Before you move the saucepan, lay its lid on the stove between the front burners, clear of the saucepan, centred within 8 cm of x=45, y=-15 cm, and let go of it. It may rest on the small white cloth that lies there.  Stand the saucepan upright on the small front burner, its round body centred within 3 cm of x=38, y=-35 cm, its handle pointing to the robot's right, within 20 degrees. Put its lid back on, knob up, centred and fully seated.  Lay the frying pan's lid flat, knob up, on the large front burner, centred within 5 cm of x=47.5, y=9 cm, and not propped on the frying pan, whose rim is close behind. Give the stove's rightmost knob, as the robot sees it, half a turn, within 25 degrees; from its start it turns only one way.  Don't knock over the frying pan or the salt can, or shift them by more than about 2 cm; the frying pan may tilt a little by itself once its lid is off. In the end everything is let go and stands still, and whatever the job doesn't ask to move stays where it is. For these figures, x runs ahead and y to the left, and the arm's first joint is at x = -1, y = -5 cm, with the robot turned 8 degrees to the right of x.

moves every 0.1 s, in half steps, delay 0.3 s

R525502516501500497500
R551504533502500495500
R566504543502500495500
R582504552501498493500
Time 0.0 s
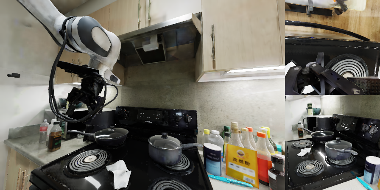C495 R442519334470595491408473528088e426437228

R593502558501498493500
R597502562500496491500
R577500551501496493500
R578500552501496493500
R582500555500498491500
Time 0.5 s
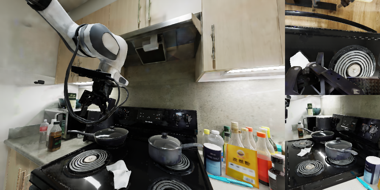C495 R452520340473596493407476529088e428435234

R593500558501498490500
R578500548501498493500
R579500550501496493500
R582500552500496491500
R593500558501496490500
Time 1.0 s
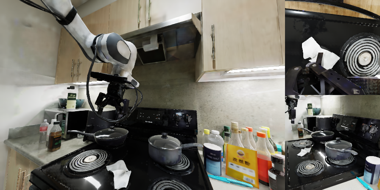C495 R465522349476597494406479528088e432432246

R578500548500496491500
R580502549500496491500
R585502553500498491500
R594502560501498490500
R578500548501498493500
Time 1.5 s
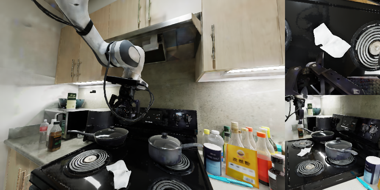C495 R477523357480598495405482527088e436431256

R580502549501496493500
R585502553500496491500
R594500560501496490500
R578500548500496491500
R581502550500496491500
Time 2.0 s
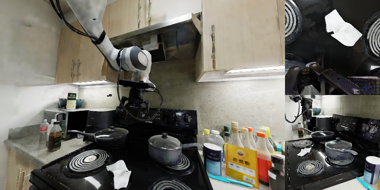C495 R489524365483599496405485527088e441431266

R585502553500496491500
R595502559501496490500
R580502549500498491500
R583502549500498491500
R586502555500496491500
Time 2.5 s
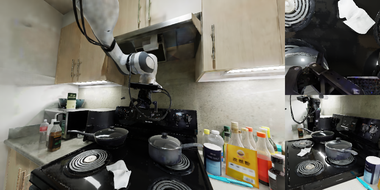C495 R501524373487599497404488526088e445433276

R594502560501496490500
R579502550500496491500
R581504550500496491500
R584502556500496491500
R591500559501498490500
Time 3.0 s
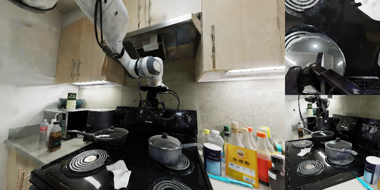C495 R514525381492600498404492526088e450437286

R579500550501498493500
R571502545499498494500
R562500541
R555498536500496496500
R547496531
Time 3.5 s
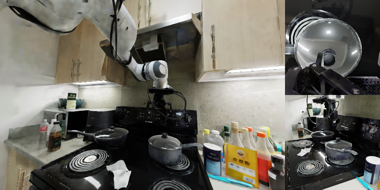C495 R526527389497600499403497526088e456442295

R539496524
R532496521
R526496517
R523496517
R523496517500498500500
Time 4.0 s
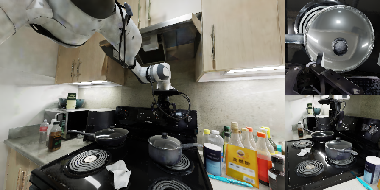C495 R535528394500600500403500525088e459447301

R523494517
R519494512
R514494508
R510496506
R506496503
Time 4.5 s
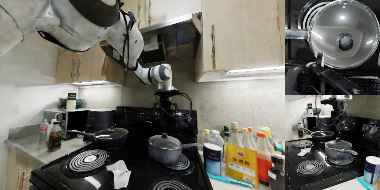C495 R538528397501600500403501525088e461450304

R504494502
R504494502
R504494502
R504498502
hold
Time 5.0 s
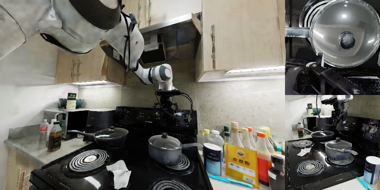C495 R539528397501600500403501524088e462450305

hold
hold
hold
hold
hold
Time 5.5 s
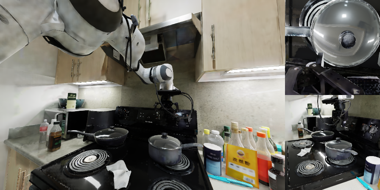C495 R540527398500600500403500524088e463451305

R494528501500506500488
R490558503500510500488
R490574503500512500490
R489586504502514499490
R487582505501514497490
R487572505502514496491
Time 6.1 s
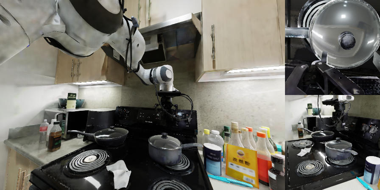C495 R539530398499600499403499525076e463452306

R487558505502514496500
R487544505502512496500
R488536502502510496500
R490530503504508495500
R490528503504506495500
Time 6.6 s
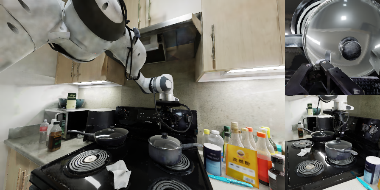C495 R539544398498600498405499530066e464455309

R490526503502506496500
R489526501502506496500
R490526503502504496500
R490522503503504498500
R490518503503504498500
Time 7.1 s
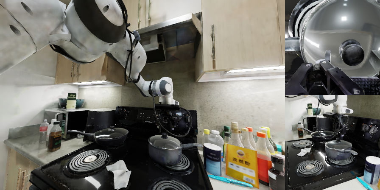C495 R539549398499600498405499531066e464455309

R490512503505504497500
R490508503504504495500
R490506503502504496500
R489506501502504496460
R488504500502504496460
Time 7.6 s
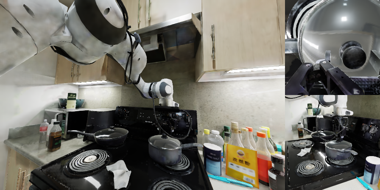C495 R539551398498600498405499532066e464456310

R492500498502502499460
R493496495502502499460
R496492493500502500460
R499492494500500500460
R501492497499500498460
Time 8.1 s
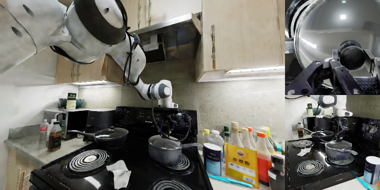C495 R538553399500600500406500533042e464456310

R502492499499500498460
R502494499
R502494499
R502496499
hold
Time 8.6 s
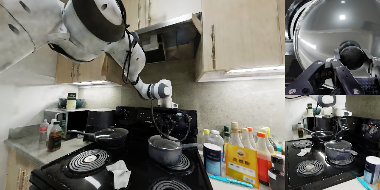C495 R537552399500600500406500534040e463455309

hold
hold
hold
hold
R500470500
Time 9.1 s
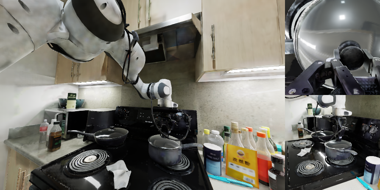C495 R537552398500600500406500534040e463454309

R500440500500498500490
R491420496499496503490
R482412492
R457436481499494503490
R435464470498494501490
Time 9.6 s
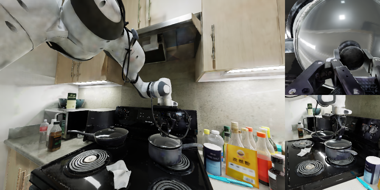C495 R537548398501600500406501533040e462453308

R440488472
R428504463
R426508459501496502490
R419510454
R438506464
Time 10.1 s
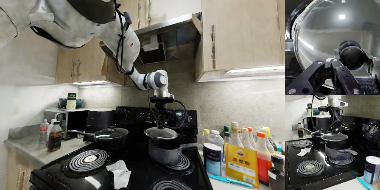C495 R529538395500600499405500531040e458447302

R433504462
R430504462503496498490
R421506458503496498490
R435504466
R434502464506498499490
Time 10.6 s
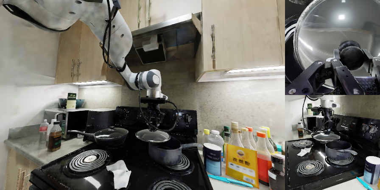C495 R516540388499600497404499529040e452441294

R431502463506498499490
R423502458505498497490
R438500468
R436502468506498499490
R432506465506498499490
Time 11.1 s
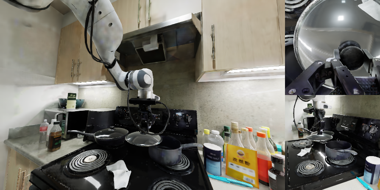C495 R503542381499600497404499527040e447436285

R427512461504496500490
R429530464
R434546469
R456542479
R474558487
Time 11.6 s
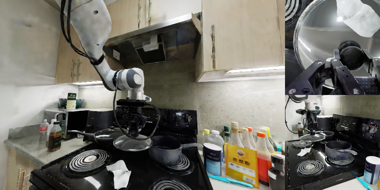C495 R489544374498600497403499525040e443433276

R488564495
R497558502
R500558509
R503554514
R505550518
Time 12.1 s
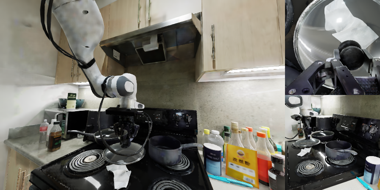C495 R481554369499600498403499524040e441432274

R506544519
R506538519
R505530520
R504526519
R504524519
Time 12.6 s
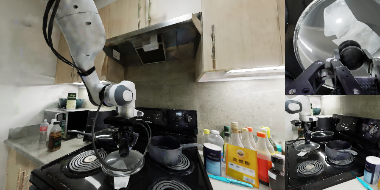C495 R481564368499600498403500524040e442433278

R504522519
R504524519
R504518519
R501514518
R501508518
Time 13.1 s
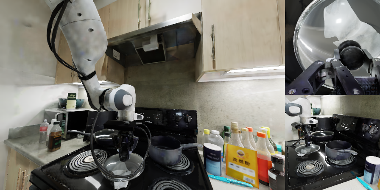C495 R481568368500600497403501524040e443434281

R501506518504502502526
R503506517504502502526
R503506517504502502526
R501508513504502502520
R501508511501500502511
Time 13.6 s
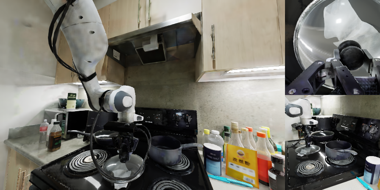C495 R481569368500600498403501523043e443434282

R502508508
R503506505
R503502505
hold
hold
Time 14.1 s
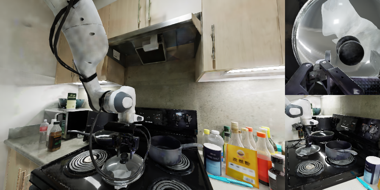C495 R481570370499600499403500525066e443435283

hold
hold
R500498496
R500498496
R500498496
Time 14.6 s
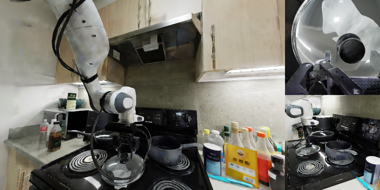C495 R481570371499600499403500524066e443435283

R500498496
R500498496
R500498496
R500498496
R500498496
R498498497
R498498497
R498500497
R498498497
R498498497
R498498497
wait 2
R500460500
R500420500
R515396514
R530386529
R552412547501504497491
R566444559500504496491
R574474566498506497494
R580492572496506498494
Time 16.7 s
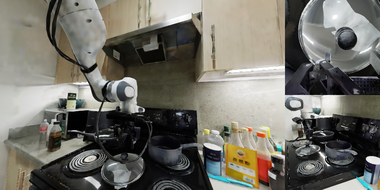C495 R482556372498600500403498524065e442433277

R585504581496506498494
R588508586495506498493
R571512572
R570510575496504500493
R574508578497504499493
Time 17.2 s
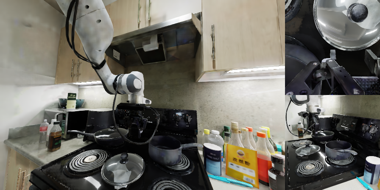C495 R493547381500600501404499528051e444434282

R578506580498506501494
R567508570
R563510566498504501494
R557512560498504501494
R551512554498504501495
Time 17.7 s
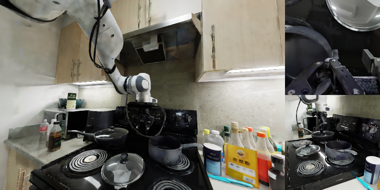C495 R503545392500600501405500530044e448439292

R548514549
R543516543
R538516538
R533516534
R532516532498504501500
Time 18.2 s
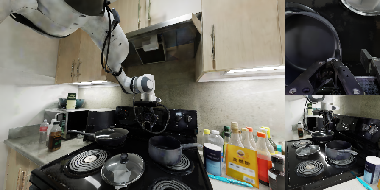C495 R510544399500600500405500531038e452443299

R531516531
R533518530
R528518525
R523520521
R520520519
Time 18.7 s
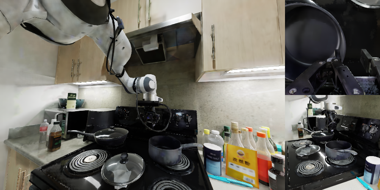C495 R514543403500600500405500532038e453446303

R518520515
R517520513
R516518512
R509514508
R504506507
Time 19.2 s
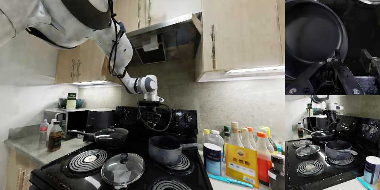C495 R515544404500600500405500532038e455448305

R498500504
R497494502
R495494498
R496496498
R497498495
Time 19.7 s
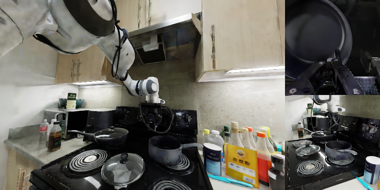C495 R517546406500600499406500533038e456450307

R497498495
R499498494
R497498495
R497498495
R497498495
R497498495
R497500495
R497500495
R498502497
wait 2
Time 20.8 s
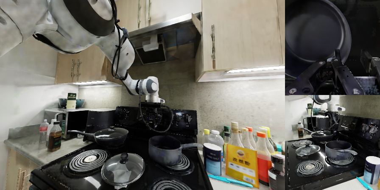C495 R517546406500600500406500533038e456450307

hold
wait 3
R496528505
R490556506
R491564508
R494572510
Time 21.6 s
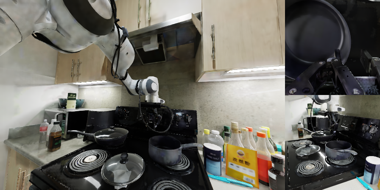C495 R517546405499600499406500533038e456450307

R498568513
R502562515
R502554515
R503542517
R504536516
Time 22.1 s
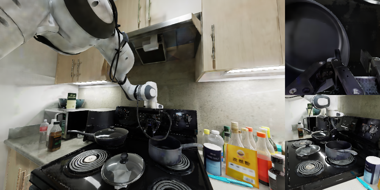C495 R514556405499600499405499532038e456451308

R504532516
R504530516
R504530516
R506532515
R506530515
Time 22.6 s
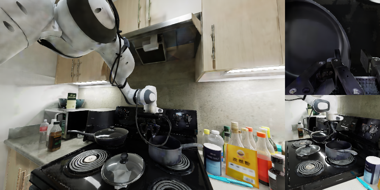C495 R514562405499600498405500532038e457452310

R506524515
R506518515
R506514515
R506512515
R505510513502502499462
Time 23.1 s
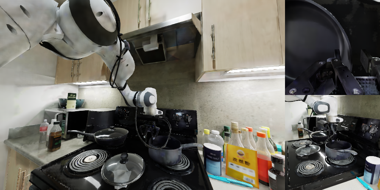C495 R514565405499600498405500532038e457453311

R503508510501502497462
R504504507501502497465
R502500508499500498474
R503498505499500498484
R502496503499500498493
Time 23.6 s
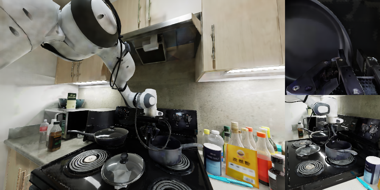C495 R514567406499600500406500533021e457454312

R500500500497500499494
R500500500498500501494
R500500500498500501494
hold
hold
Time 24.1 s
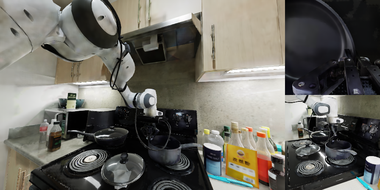C495 R514567407500600500406500534006e457454312

R500500496
R500500496
R500500496
R500500496
R500500496
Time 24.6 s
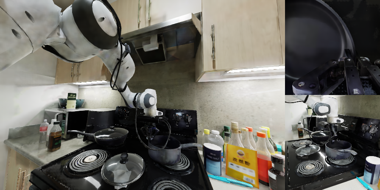C495 R515567407500600500406500534006e457455312

R500500496
R500500496
R498500497
R498500497
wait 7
R499472498
R498446497
R499424487
R502408478503498498494
R501418453505496497494
R501434428506496494494
R500454427506496494494
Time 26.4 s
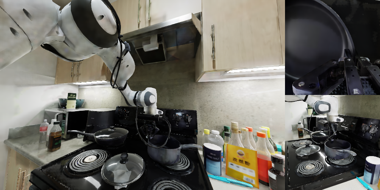C495 R514563405498600497406499534006e457453311

R499466413506494494494
R500472410507494492494
R501472405508494491494
R503472425508494491494
R504470422510494490494
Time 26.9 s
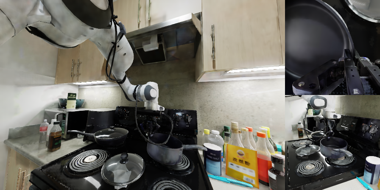C495 R513557394496600496406497533006e455447303

R505470419509492488494
R504472410509492488494
R504470426509492488494
R503470425509492488494
R504470422511492487494
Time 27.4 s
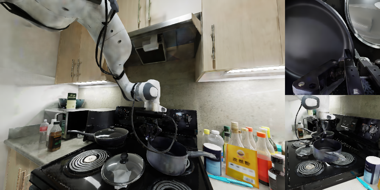C495 R512557378495600495405496531006e452440293

R505470412511492487494
R506472430511494487494
R506470425511494487494
R505470424511492487494
R505472419511492487494
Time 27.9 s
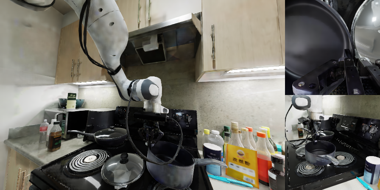C495 R511557363495600495404496529006e449436283

R506480421511492487494
R506490425511492487494
R507504448511494487494
R507514468511494487494
R510508490511494487494
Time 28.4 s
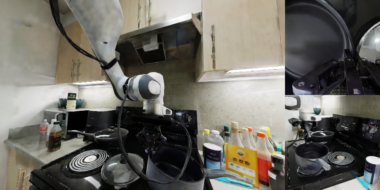C495 R510557347495600495404496527006e446433272

R514508501509494488494
R518506508509496488494
R520508511509496488494
R520510511507496489494
R518514511507496489494
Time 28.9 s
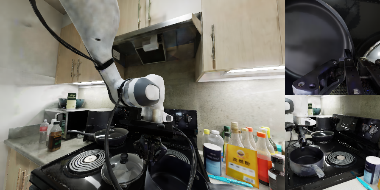C495 R508562340495600496403496526006e445432269

R517516509506496490494
R517520509506496490494
R514520508507496492494
R514520508507496492494
R512514509507496492494
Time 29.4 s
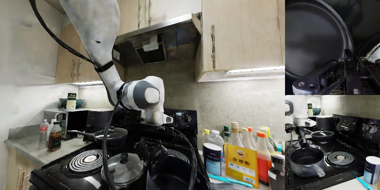C495 R509564341496600497403497526006e446432270

R512510509505498493494
R512506509505498493532
R511504507506498494532
R512504509506498494530
R512502509508498493521
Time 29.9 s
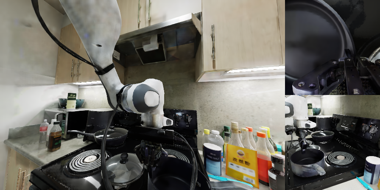C495 R509567341497600497403498525007e447432271

R509500508506498494512
R505500504504498495500
hold
hold
hold
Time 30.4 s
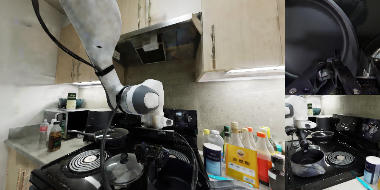C495 R510567342499600499403499524038e447433272

hold
hold
hold
hold
hold
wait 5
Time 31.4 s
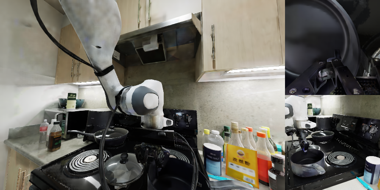C495 R511568342500600500403500524038e447433272

hold
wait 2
R500466500
R500432500
R493410504
R487400510
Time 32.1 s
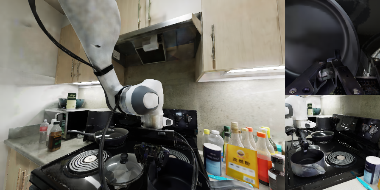C495 R511567342500600500403500523038e446432270

R469416527498504501508
R452438541498504501508
R437460554497504502516
R431474560497504502510
R433480561495504503507
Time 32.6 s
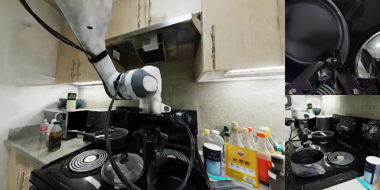C495 R508553344501600501403501523043e442431262

R450486546495504503500
R459486542496504505510
R463488537498504504510
R465490536498504504508
R465490536498504504500
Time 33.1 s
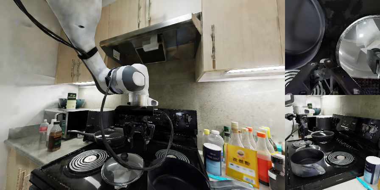C495 R497549352502600501403502523057e439431261

R468492532496504505500
R472492527497504506500
R475492525497504506500
R476494527497504506500
R475494528497504506500
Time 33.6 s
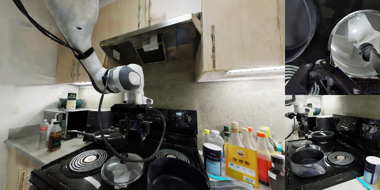C495 R493548356503600501403502523066e438431261

R475496528497504506500
R477498524497504506500
R482500522497504506500
R485500518497504506500
R487500517497504506500
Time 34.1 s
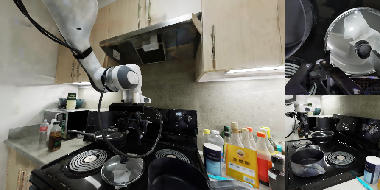C495 R490546358503600501403503523066e438431262

R488500516497504506500
R488500516497504506500
R489502518498504505500
R494504515
R499504507
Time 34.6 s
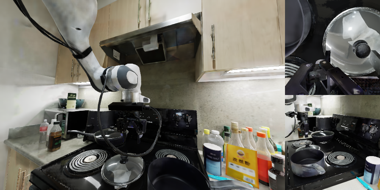C495 R489546359502600500403502523066e438431262

R503504501
hold
hold
hold
hold
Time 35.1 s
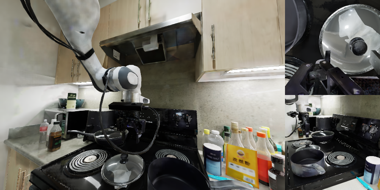C495 R488547361500600499403500525066e439431264

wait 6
R480516514503498498500
R462536526
R460538527
R462558531504500495500
R469570531506502494500
R479562523506504494500
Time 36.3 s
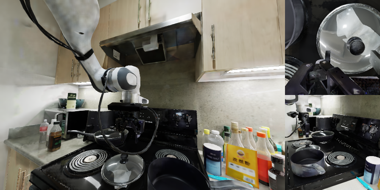C495 R486548362500600500403500523066e439431265

R488566516
R495562512
R500558509
R500554509
R500544509
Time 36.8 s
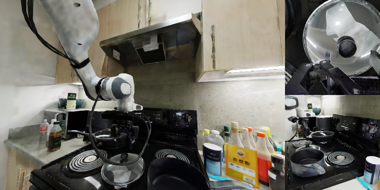C495 R481556366502600502403501523066e440431270

R499538507
R499534507
R498534505
R498534505
R498534505
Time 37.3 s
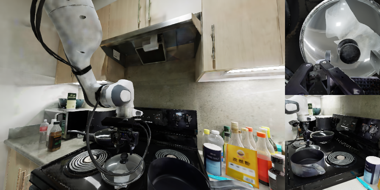C495 R481563366502600502403502524066e441432274

R498532505
R498526505
R498520505
R497516506
R497514506
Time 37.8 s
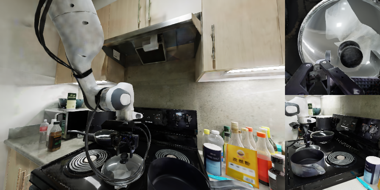C495 R481566366502600502403502524066e442433277

R498512504502500499460
R498510501500500500460
R500506500500500500460
R502502499500500500460
R502498499500500500460
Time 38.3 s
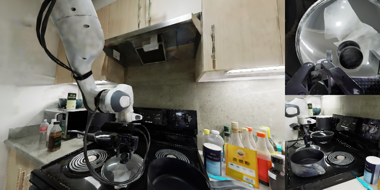C495 R481568367503600503403502524058e442433278

R502498499500500500460
R502498499500500500460
R502498499500500500460
hold
hold
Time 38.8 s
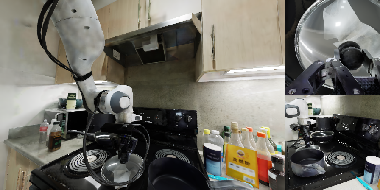C495 R480569367503600503403502524040e442433279

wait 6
R502466499
R502432499
R501392497498500501490
R501358497
R511356491497498502490
R522368483
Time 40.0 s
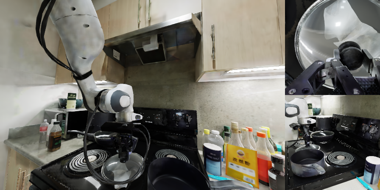C495 R481566367503600503403502524040e442433276

R546406467
R565436456496496500490
R560464459496494500490
R566478458496494500490
R571486455496494500490
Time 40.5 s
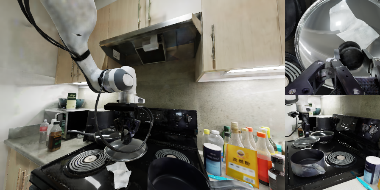C495 R484546365502600502403501526040e438431265

R576488452495494498490
R582490446493494499490
R586490444493492499490
R585490447493492499490
R589492450495492498490
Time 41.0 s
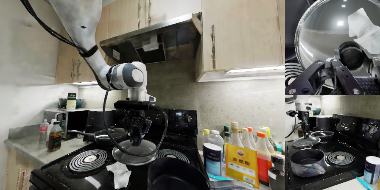C495 R496544357500600502404500526040e439431262

R591492450493494499490
R590494451492494498490
R591494453492492498490
R585496456492492498490
R578496463492492498490
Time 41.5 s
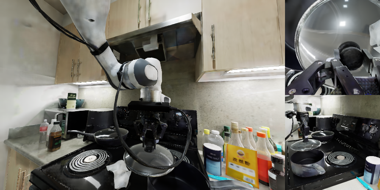C495 R511545346499600502403499526040e441431261

R562494472493494499490
R551500480493494499490
R542504485493494499490
R537506488493494499490
R535506492495494498490
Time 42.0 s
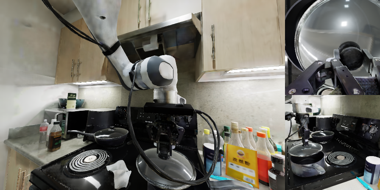C495 R523546338499600501403499526040e444431263

R533504493496494498490
R534502495496494498490
R535502496498494497490
R536502498498494497490
R532500500498494497490
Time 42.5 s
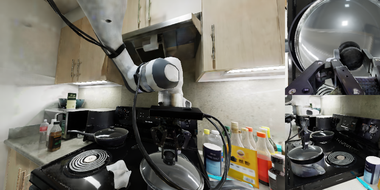C495 R526549335498600499403499526040e446432265

R527498503498494497490
R524494505499494498490
R522492506499494498490
R522490506
R520490507
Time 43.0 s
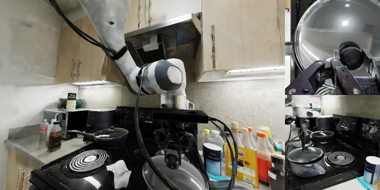C495 R528550334499600498403499525040e447432266

R517492506
R509496504
hold
hold
R494500501
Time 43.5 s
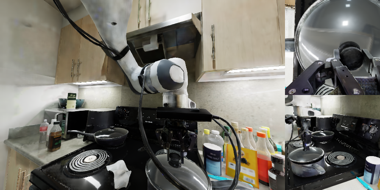C495 R531549334500600498403500523040e447432267

R493498499
R495498498
R497498499
hold
hold
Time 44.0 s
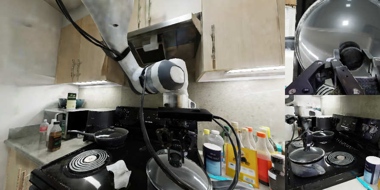C495 R531550335500600497403500522040e448432268

R499504498502506499490
R499510498503510498490
R499516498503510498490
R497522499503508498490
R497522502503506498490
R498522505503506498490
R499522507505506497490
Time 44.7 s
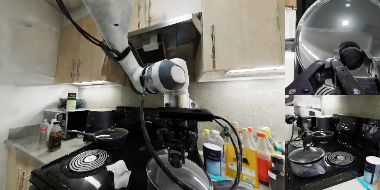C495 R531550334499600497403500524040e448432268

R503520510505506497490
R504518511505506497490
R505516513505506497490
R508516514505504497490
R508516514505504497490
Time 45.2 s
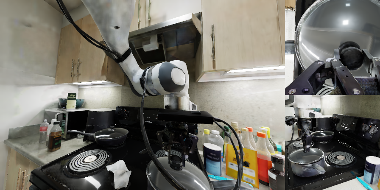C495 R531551334499600497403500524040e449433269

R507516512503504498490
R506514510
R506514510
R506514510
R505512509
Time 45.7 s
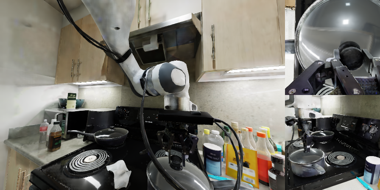C495 R532552334499600497403500525040e449433270

R503510505
R498506501
R498504501
R498504501
R500504500500502500526
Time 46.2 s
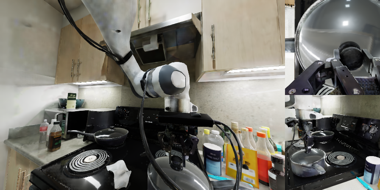C495 R532553336499600499403500526040e449433271

R498504501500502500526
R500504500500500500526
R497502499500500500520
R495498498500500500511
R495496498
R494496497
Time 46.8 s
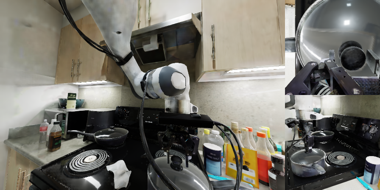C495 R533554336500600499404500526059e450433271

R495496496
R495496496
R495496496
R495496496
R495496496
R495496496
R496460498
R497424499
R487406510498504501500
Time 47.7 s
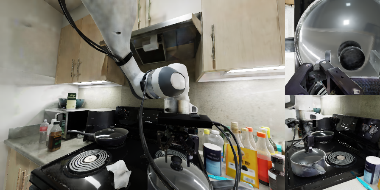C495 R533554336500600499404500526066e449433271

R480398521497508499500
R464424539496516500500
R452452553495524498500
R453476554493524499500
R451490560491526500500
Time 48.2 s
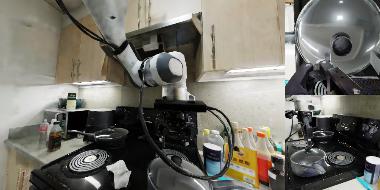C495 R529542339500600502405499530066e446432265

R452496562491528500500
R450496565493530499500
R467498551493522499500
R466498554493522499500
R464500557494524501500
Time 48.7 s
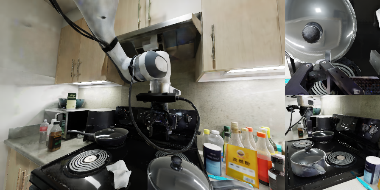C495 R518537350500600502411499545066e443431264

R456500569494528501500
R468502557494522501500
R464504562492522502500
R461504566493524504500
R453504575493528504500
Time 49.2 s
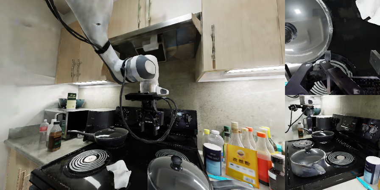C495 R508536360501600502419499559066e441431266

R464506562495522503500
R460506567495524503500
R456506569494526506500
R448506578494530506500
R459506565494522506500
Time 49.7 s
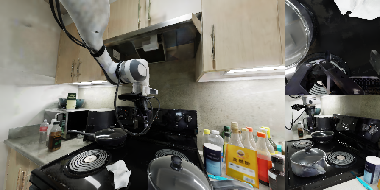C495 R499535370502600502429500570066e441432270

R458508568493522504500
R455508571493526504500
R449506580496530505500
R458508568496522505500
R456508569494522506500
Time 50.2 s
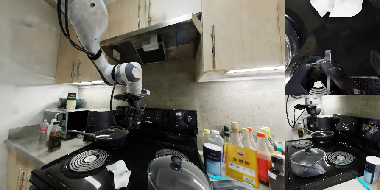C495 R489535380502600502441500581066e441432275

R453510571493526504500
R446508579493528504500
R457510566493522504500
R454510570493522504500
R454512572493526504500
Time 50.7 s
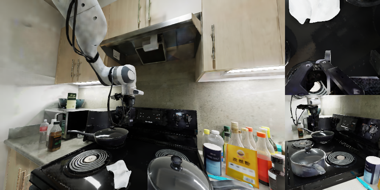C495 R480534391501600502455499589066e441434281

R447510581493530504500
R458512568493522504500
R454512570493522504500
R454514572493526504500
R447512581493528504500
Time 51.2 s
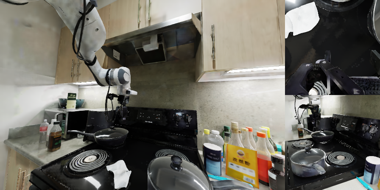C495 R469534402501600502470498595066e441436288

R458514568493522504500
R454514570492522502500
R452516573492526502500
R445514582494528501500
R456516569494522501500
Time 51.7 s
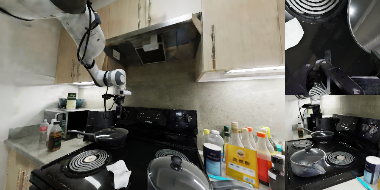C495 R460533413501600503485498599066e440440296

R455516571494522501500
R455518574492526502500
R450516579492528502500
R458518568494522501500
R460520564494520501500
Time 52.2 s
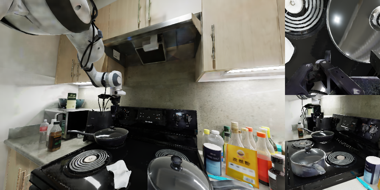C495 R450533424500600503500497600066e439444304

R468520557493518499500
R472518553493516499500
R477518548493514499500
R482520540493510499500
R487520535493508499500
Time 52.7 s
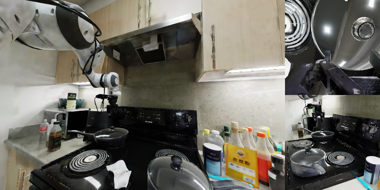C495 R442532433500600503514497599066e437450312

R489520529493508499500
R491520528493508499500
R490520527493506499500
R490520527495506498500
R491522521495504498500
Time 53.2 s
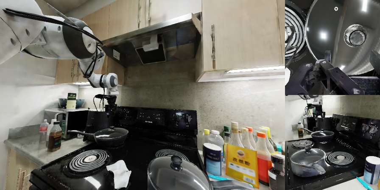C495 R438532438500600502521498598066e436454317

R495522516495504498500
R500522512493502499500
R503520510493502499500
R504520507495500498500
R504520507
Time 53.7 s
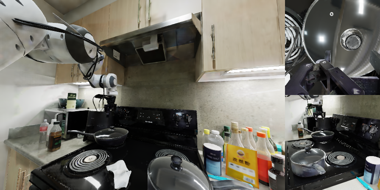C495 R436532441500600502524498597066e435457319

R500518509
R499510507
R499502507
R499496503
R500494500
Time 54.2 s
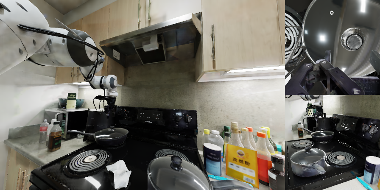C495 R436535441501600500524500597066e435459321

R499496498
hold
hold
hold
hold
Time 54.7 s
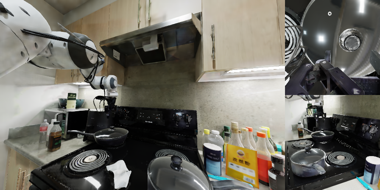C495 R436535442500600500524500597066e434460322

hold
hold
hold
hold
hold
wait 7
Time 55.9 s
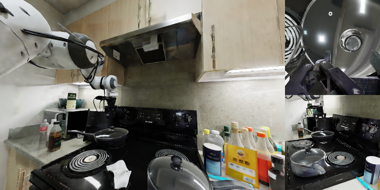C495 R436535442500600499524500597066e434461322

R506524510
R511554519
R514564524
R513576532
R511574531
R508566530
R507556528
R506544527
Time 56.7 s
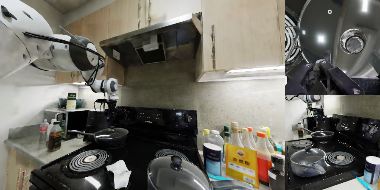C495 R438542443501600498524501597066e435462324

R504536523
R503532521
R504530519
R504530519
R503532517
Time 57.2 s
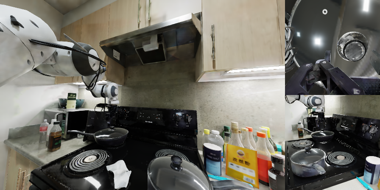C495 R438551444501600498524502597066e435466326

R503532517
R503526517
R503520517
R503514517
R503512517
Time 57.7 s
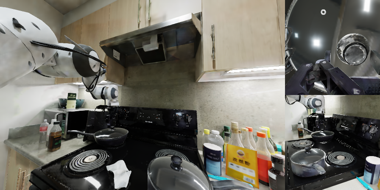C495 R438554444501600498524501597066e435466327

R503510517
R502510515
R500508512501500502460
R499504510501500502460
R498498508501500502460
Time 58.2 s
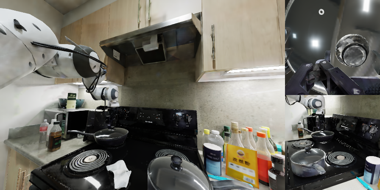C495 R439556445501600499524501597066e435467327

R498496508500500500460
R498496504500500500460
R497498502500500500460
R498498501500500500460
R498498501500500500460
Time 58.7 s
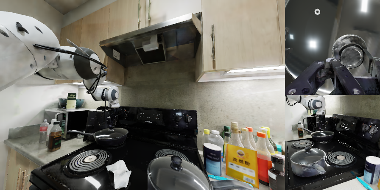C495 R439557446500600500524500597041e435468328

R498498501
R497498499
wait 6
R499470498
R499442498
R498424488
R499410478
R495424447501502502490
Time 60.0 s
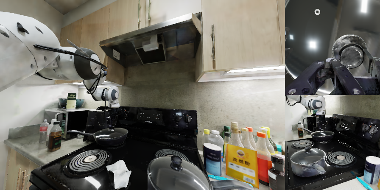C495 R439556447500600500524500597041e435468328

R493440419
R497462417
R495478402
R494486393
R494490379
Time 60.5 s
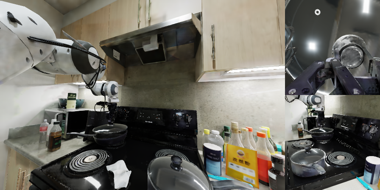C495 R437546443499600500523501597041e435463324

R495488397
R494486393
R493484387
R493486378504504500490
R495486397504504500490
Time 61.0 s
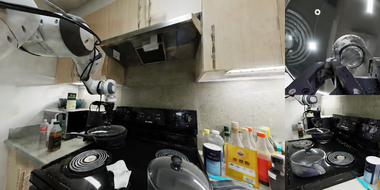C495 R435546430499600498522502597041e435452314

R494486393505506502490
R494486388505506502490
R493488378505506502490
R494486400505506502490
R492486397505506502490
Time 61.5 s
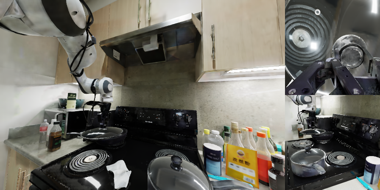C495 R433546416498600498521503598041e434443303

R492486392505506502490
R488488382506506503490
R492488401506506503490
R490488398506508503490
R490488393506508503490
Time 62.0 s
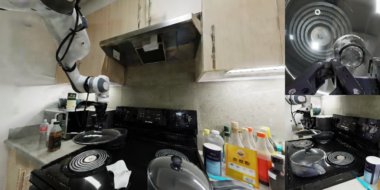C495 R432547402498600497521503598041e434437291

R487490392506508503490
R488504394506506503490
R489518400508506502490
R492546422508506502490
R494568441506506503490
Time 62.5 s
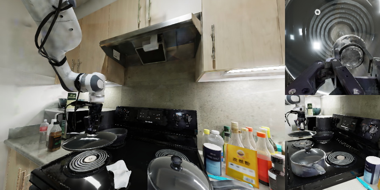C495 R430547387498600497521503598041e434433280

R495558459506506503490
R498558480505508504490
R499554498505506504490
R500542504504506502490
R502538512504506502490
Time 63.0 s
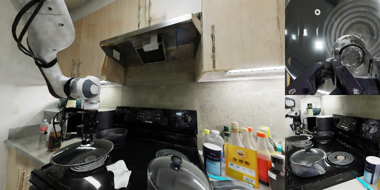C495 R429557377498600498521502598041e434432275

R504530516504506502490
R505522520504506502490
R506516519504506502490
R506508515504506502490
R508508509504506502490
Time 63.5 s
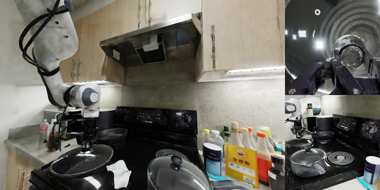C495 R429565379498600498522502598041e433434281

R507508505504506502490
R508510502504506502490
R508512502504504502490
R508512502504504502490
R509508500
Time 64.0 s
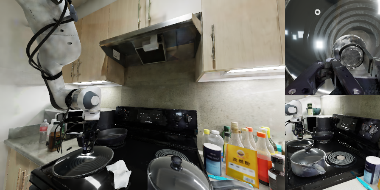C495 R428569381497600499522502598041e433435285

R509506495
R508504493503504501525
R509504492501504502525
R509502492501504502525
R508504491501504502519
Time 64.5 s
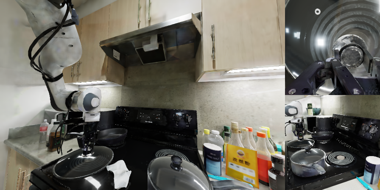C495 R428570382497600500522501597041e433435287

R507504489501504502510
R505504488
R500504488
R498504488
R497500490
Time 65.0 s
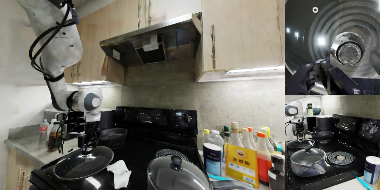C495 R430570383497600500524501597066e434435287

R497498495
R498494497
R501494497
R502494499
hold
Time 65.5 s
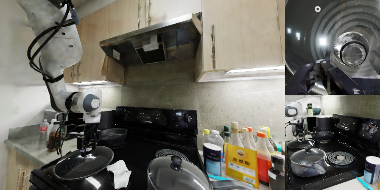C495 R429571382496600500524501597066e433435287

hold
hold
hold
hold
R500464500
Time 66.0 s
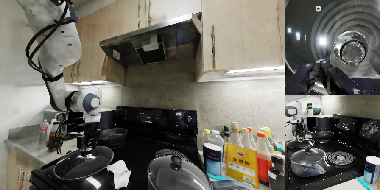C495 R430570381496600501524500597066e434435285

R503426501
R522402502503504501500
R540390505506510503500
R566410506513516506500
R584436505515522510500
R591462502515524510500
R595476501517524509500
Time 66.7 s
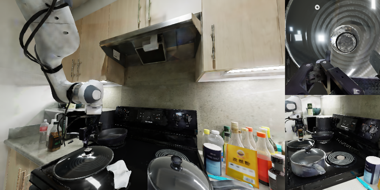C495 R432558383495600505527497596066e434433278

R595480506521524509500
R596480508521526509500
R569486504515518506500
R570484506515518506495
R572482510517520506495
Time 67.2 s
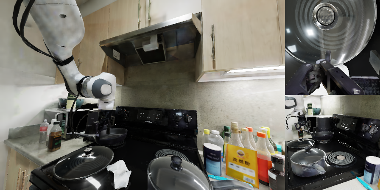C495 R449550384490598517542489590066e437431270

R587478511521524509500
R570484506516518505500
R575482506516518505500
R577480509517520506500
R588478512520524507500
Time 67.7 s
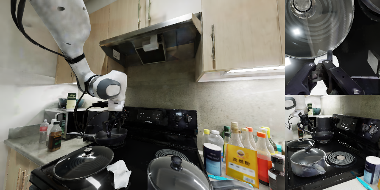C495 R462547386487595529554482582061e439431268

R570484506515518506500
R574482509515518506500
R579478513517520506500
R592474517520524507500
R575480515514518504500
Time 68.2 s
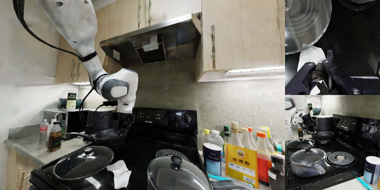C495 R476544387486590541565477572061e441431266

R580478519514518504495
R586478522515520506495
R600476526517522506500
R585486523512518505500
R587488524512518505500
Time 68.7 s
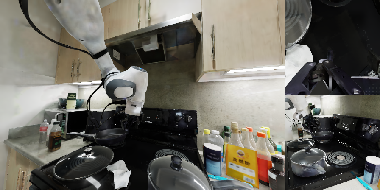C495 R488540387487584553575473561057e442431266

R591488527515520506500
R602484530516522507500
R583490524512516505500
R586488525512516505500
R591486527514518508500
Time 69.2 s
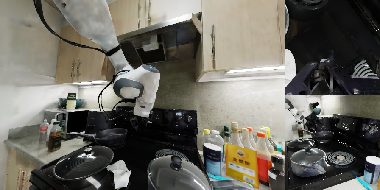C495 R501536388491577564584471547056e444432268

R603484527517522509500
R583490524511514507500
R586490525511516507495
R591488527514518508495
R604484529517522509500
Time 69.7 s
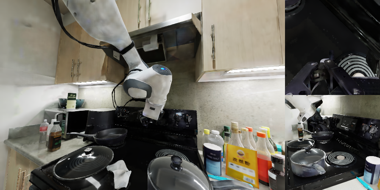C495 R516532390497569572590471532056e446433272

R583492524513514506500
R587492524513514506500
R593490526514518508500
R605486528518522511500
R585494523513516506500
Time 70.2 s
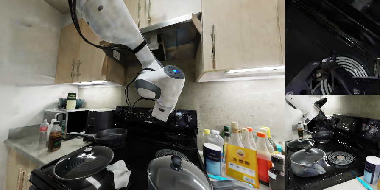C495 R529529391502561579595474518050e448434277

R589494523513516506500
R594494525514518508500
R604488526517520509500
R585496523513514506500
R589498523513516506495
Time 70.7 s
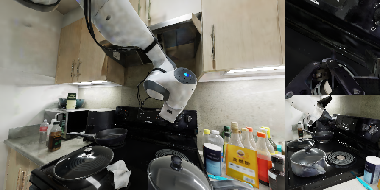C495 R542525393510552585597478503050e451436283

R594496525514518508495
R606492525518520511500
R612496535520524511500
R611502541521526513500
R600510547520524514500
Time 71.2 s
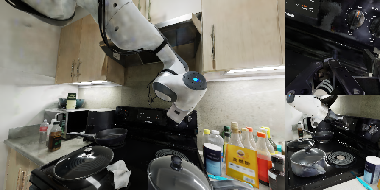C495 R556521395518543588598483488045e455439288

R572516542511514512500
R556522546509512511500
R548522549509512511500
R542522550509512511500
R539524545509510511500
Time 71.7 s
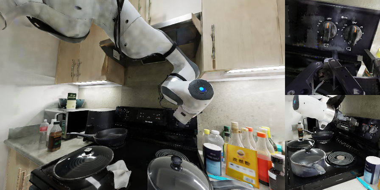C495 R571518399529533590596490472045e460444296

R538526538506510510500
R537526532505510509500
R535526529503510510500
R534526527503510510500
R534524527503510510500
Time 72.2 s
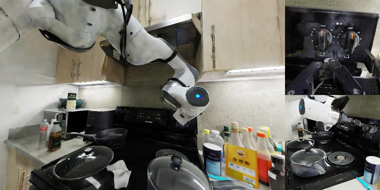C495 R575519405533528590594495467045e462448301

R532524523502508508500
R527524519499506507500
R524524514499504507500
R522522510498504508500
R519522510498504508500
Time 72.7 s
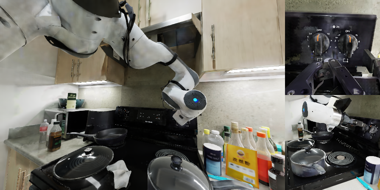C495 R577519408536525590593497464045e463450304

R519522510498504508500
R515520510498502505500
R511516507
R506510503
hold
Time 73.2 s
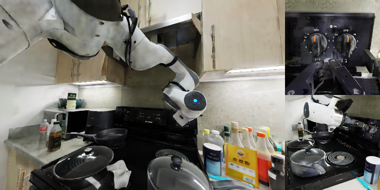C495 R579520409537526589593500462045e464451305

hold
R495496498
R495496498
R495498498
R495498498
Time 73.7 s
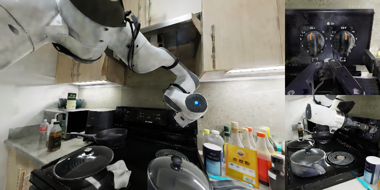C495 R581522410537527589592501462045e466453306

R504506519
R511512535
R518516547
R524522551
R524522542
R524520535
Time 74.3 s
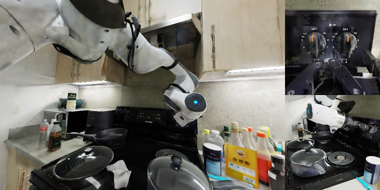C495 R580522412536527589593500462045e466454307

R524516530
R522512527
R519510526
R517512525
R516512523
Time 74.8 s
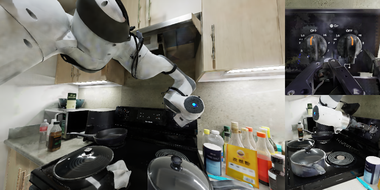C495 R583525418536527589593501463045e468459311

R516512523
R514510517
R511508512
R509506508
R507504505
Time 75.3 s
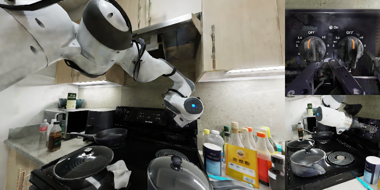C495 R584526422536527589593501462045e469462313

R506504506
R506504506
R505506504500500500460
R504504502500500500460
R503502501500500500460
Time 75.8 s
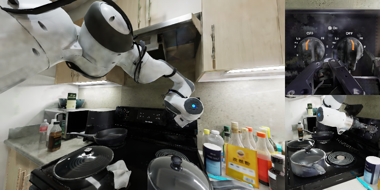C495 R585526422536527589593500462045e470463314

R501500502500500500467
R500498500500500500476
R497498502500500500485
R497498502500500500485
R497498502500500500485
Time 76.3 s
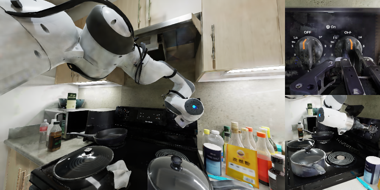C495 R586527423537527589592500462015e470464314

R497498502
R497498502
R497498502
R497498502
R497498502
R497498502
R497498502
R497498502
R497498502
R497498502
R497498502
R497498502
R497498502493494479490
R497498502483486457490
R497498502466476420490
R497498502456468394490
R497498502450462375490
R497498502446458365490
R498498501444456361490
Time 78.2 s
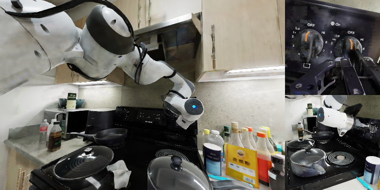C495 R586527423537528589592476470015e470465315

R498498501445454359490
R498496501445454359490
R498496501445454359490
R498496501445454359490
R498496501446454356490
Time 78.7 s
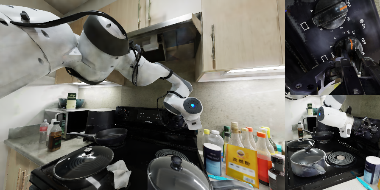C495 R585527423537530588544411512015e467466318

R498496501446454356490
R498494501446452356490
R498494501446454360490
R498494501449456366490
R498494501457462384490
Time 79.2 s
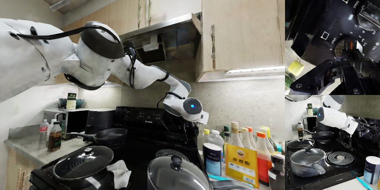C495 R585528423537530588455423545015e463469322

R497494502464466401490
R497494502478476432490
R497494502488486459490
R497494502496492477490
R497494502498494485490
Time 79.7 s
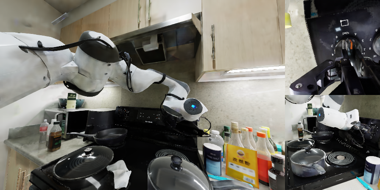C495 R586528422537530588410487542015e459472326

R497494502500494488490
R497494502501494490490
R497494502501496490490
R497494502501496490490
R497494502501496490528
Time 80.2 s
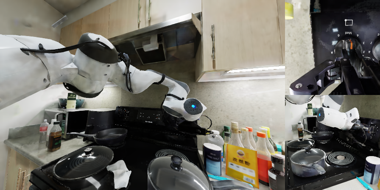C495 R586528422537530588408498540015e458473327

R497494502501496490528
R497494502501496490527
R498488501501496490519
R499484498502496492510
R501484497
R500488496
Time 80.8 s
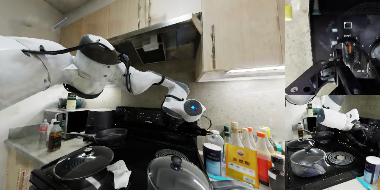C495 R585529423537530588408499539037e458474327

R500496496
R498500497
R496502498
R496502498
R496502498
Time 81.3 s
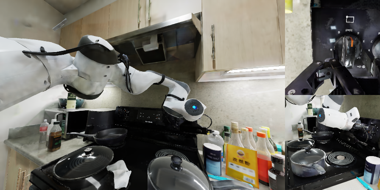C495 R586527423537527589407502538043e458474327

R498502497
R486490471
R479482450
R477476447
R462452425
R451434406
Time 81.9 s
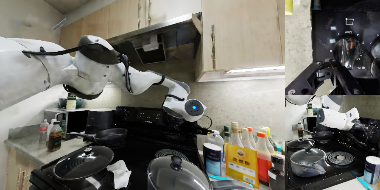C495 R585528422537528589407502538043e457473327

R454444423
R459460448
R467482475
R476496490
R482500496
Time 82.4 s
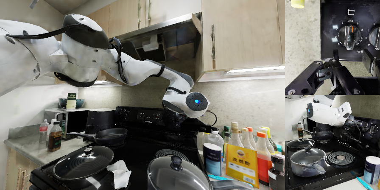C495 R583520409539527588408503539043e452464322

R487500498
R490494499
R495492498
R497492499
hold
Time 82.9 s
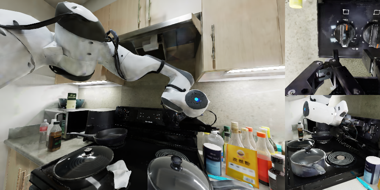C495 R579519407537528589408502538043e451460319

hold
R504504500
R504504500
R506504499
R506502499
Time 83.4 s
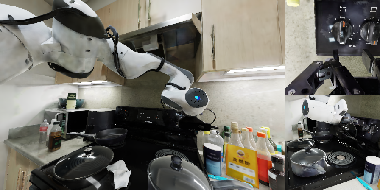C495 R578518407536527589407501537043e451458318

R506502499
R506502499
R505500502
R504500502
R504500502
R504500502
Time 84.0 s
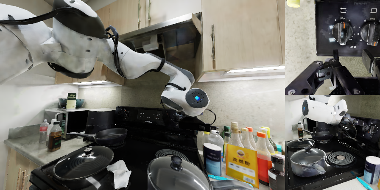C495 R578518407536527589407501537043e451458318

R504500502
R504500502
R504498502
R504498502
hold
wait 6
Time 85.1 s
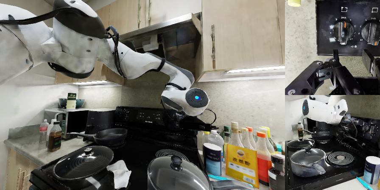C495 R579518407536527589407502537043e451458318

hold
hold
hold
hold
hold
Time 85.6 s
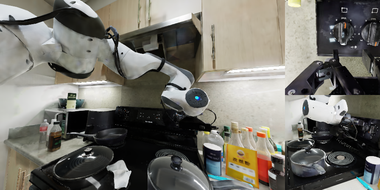C495 R579518407536528589407502537043e451458318

done
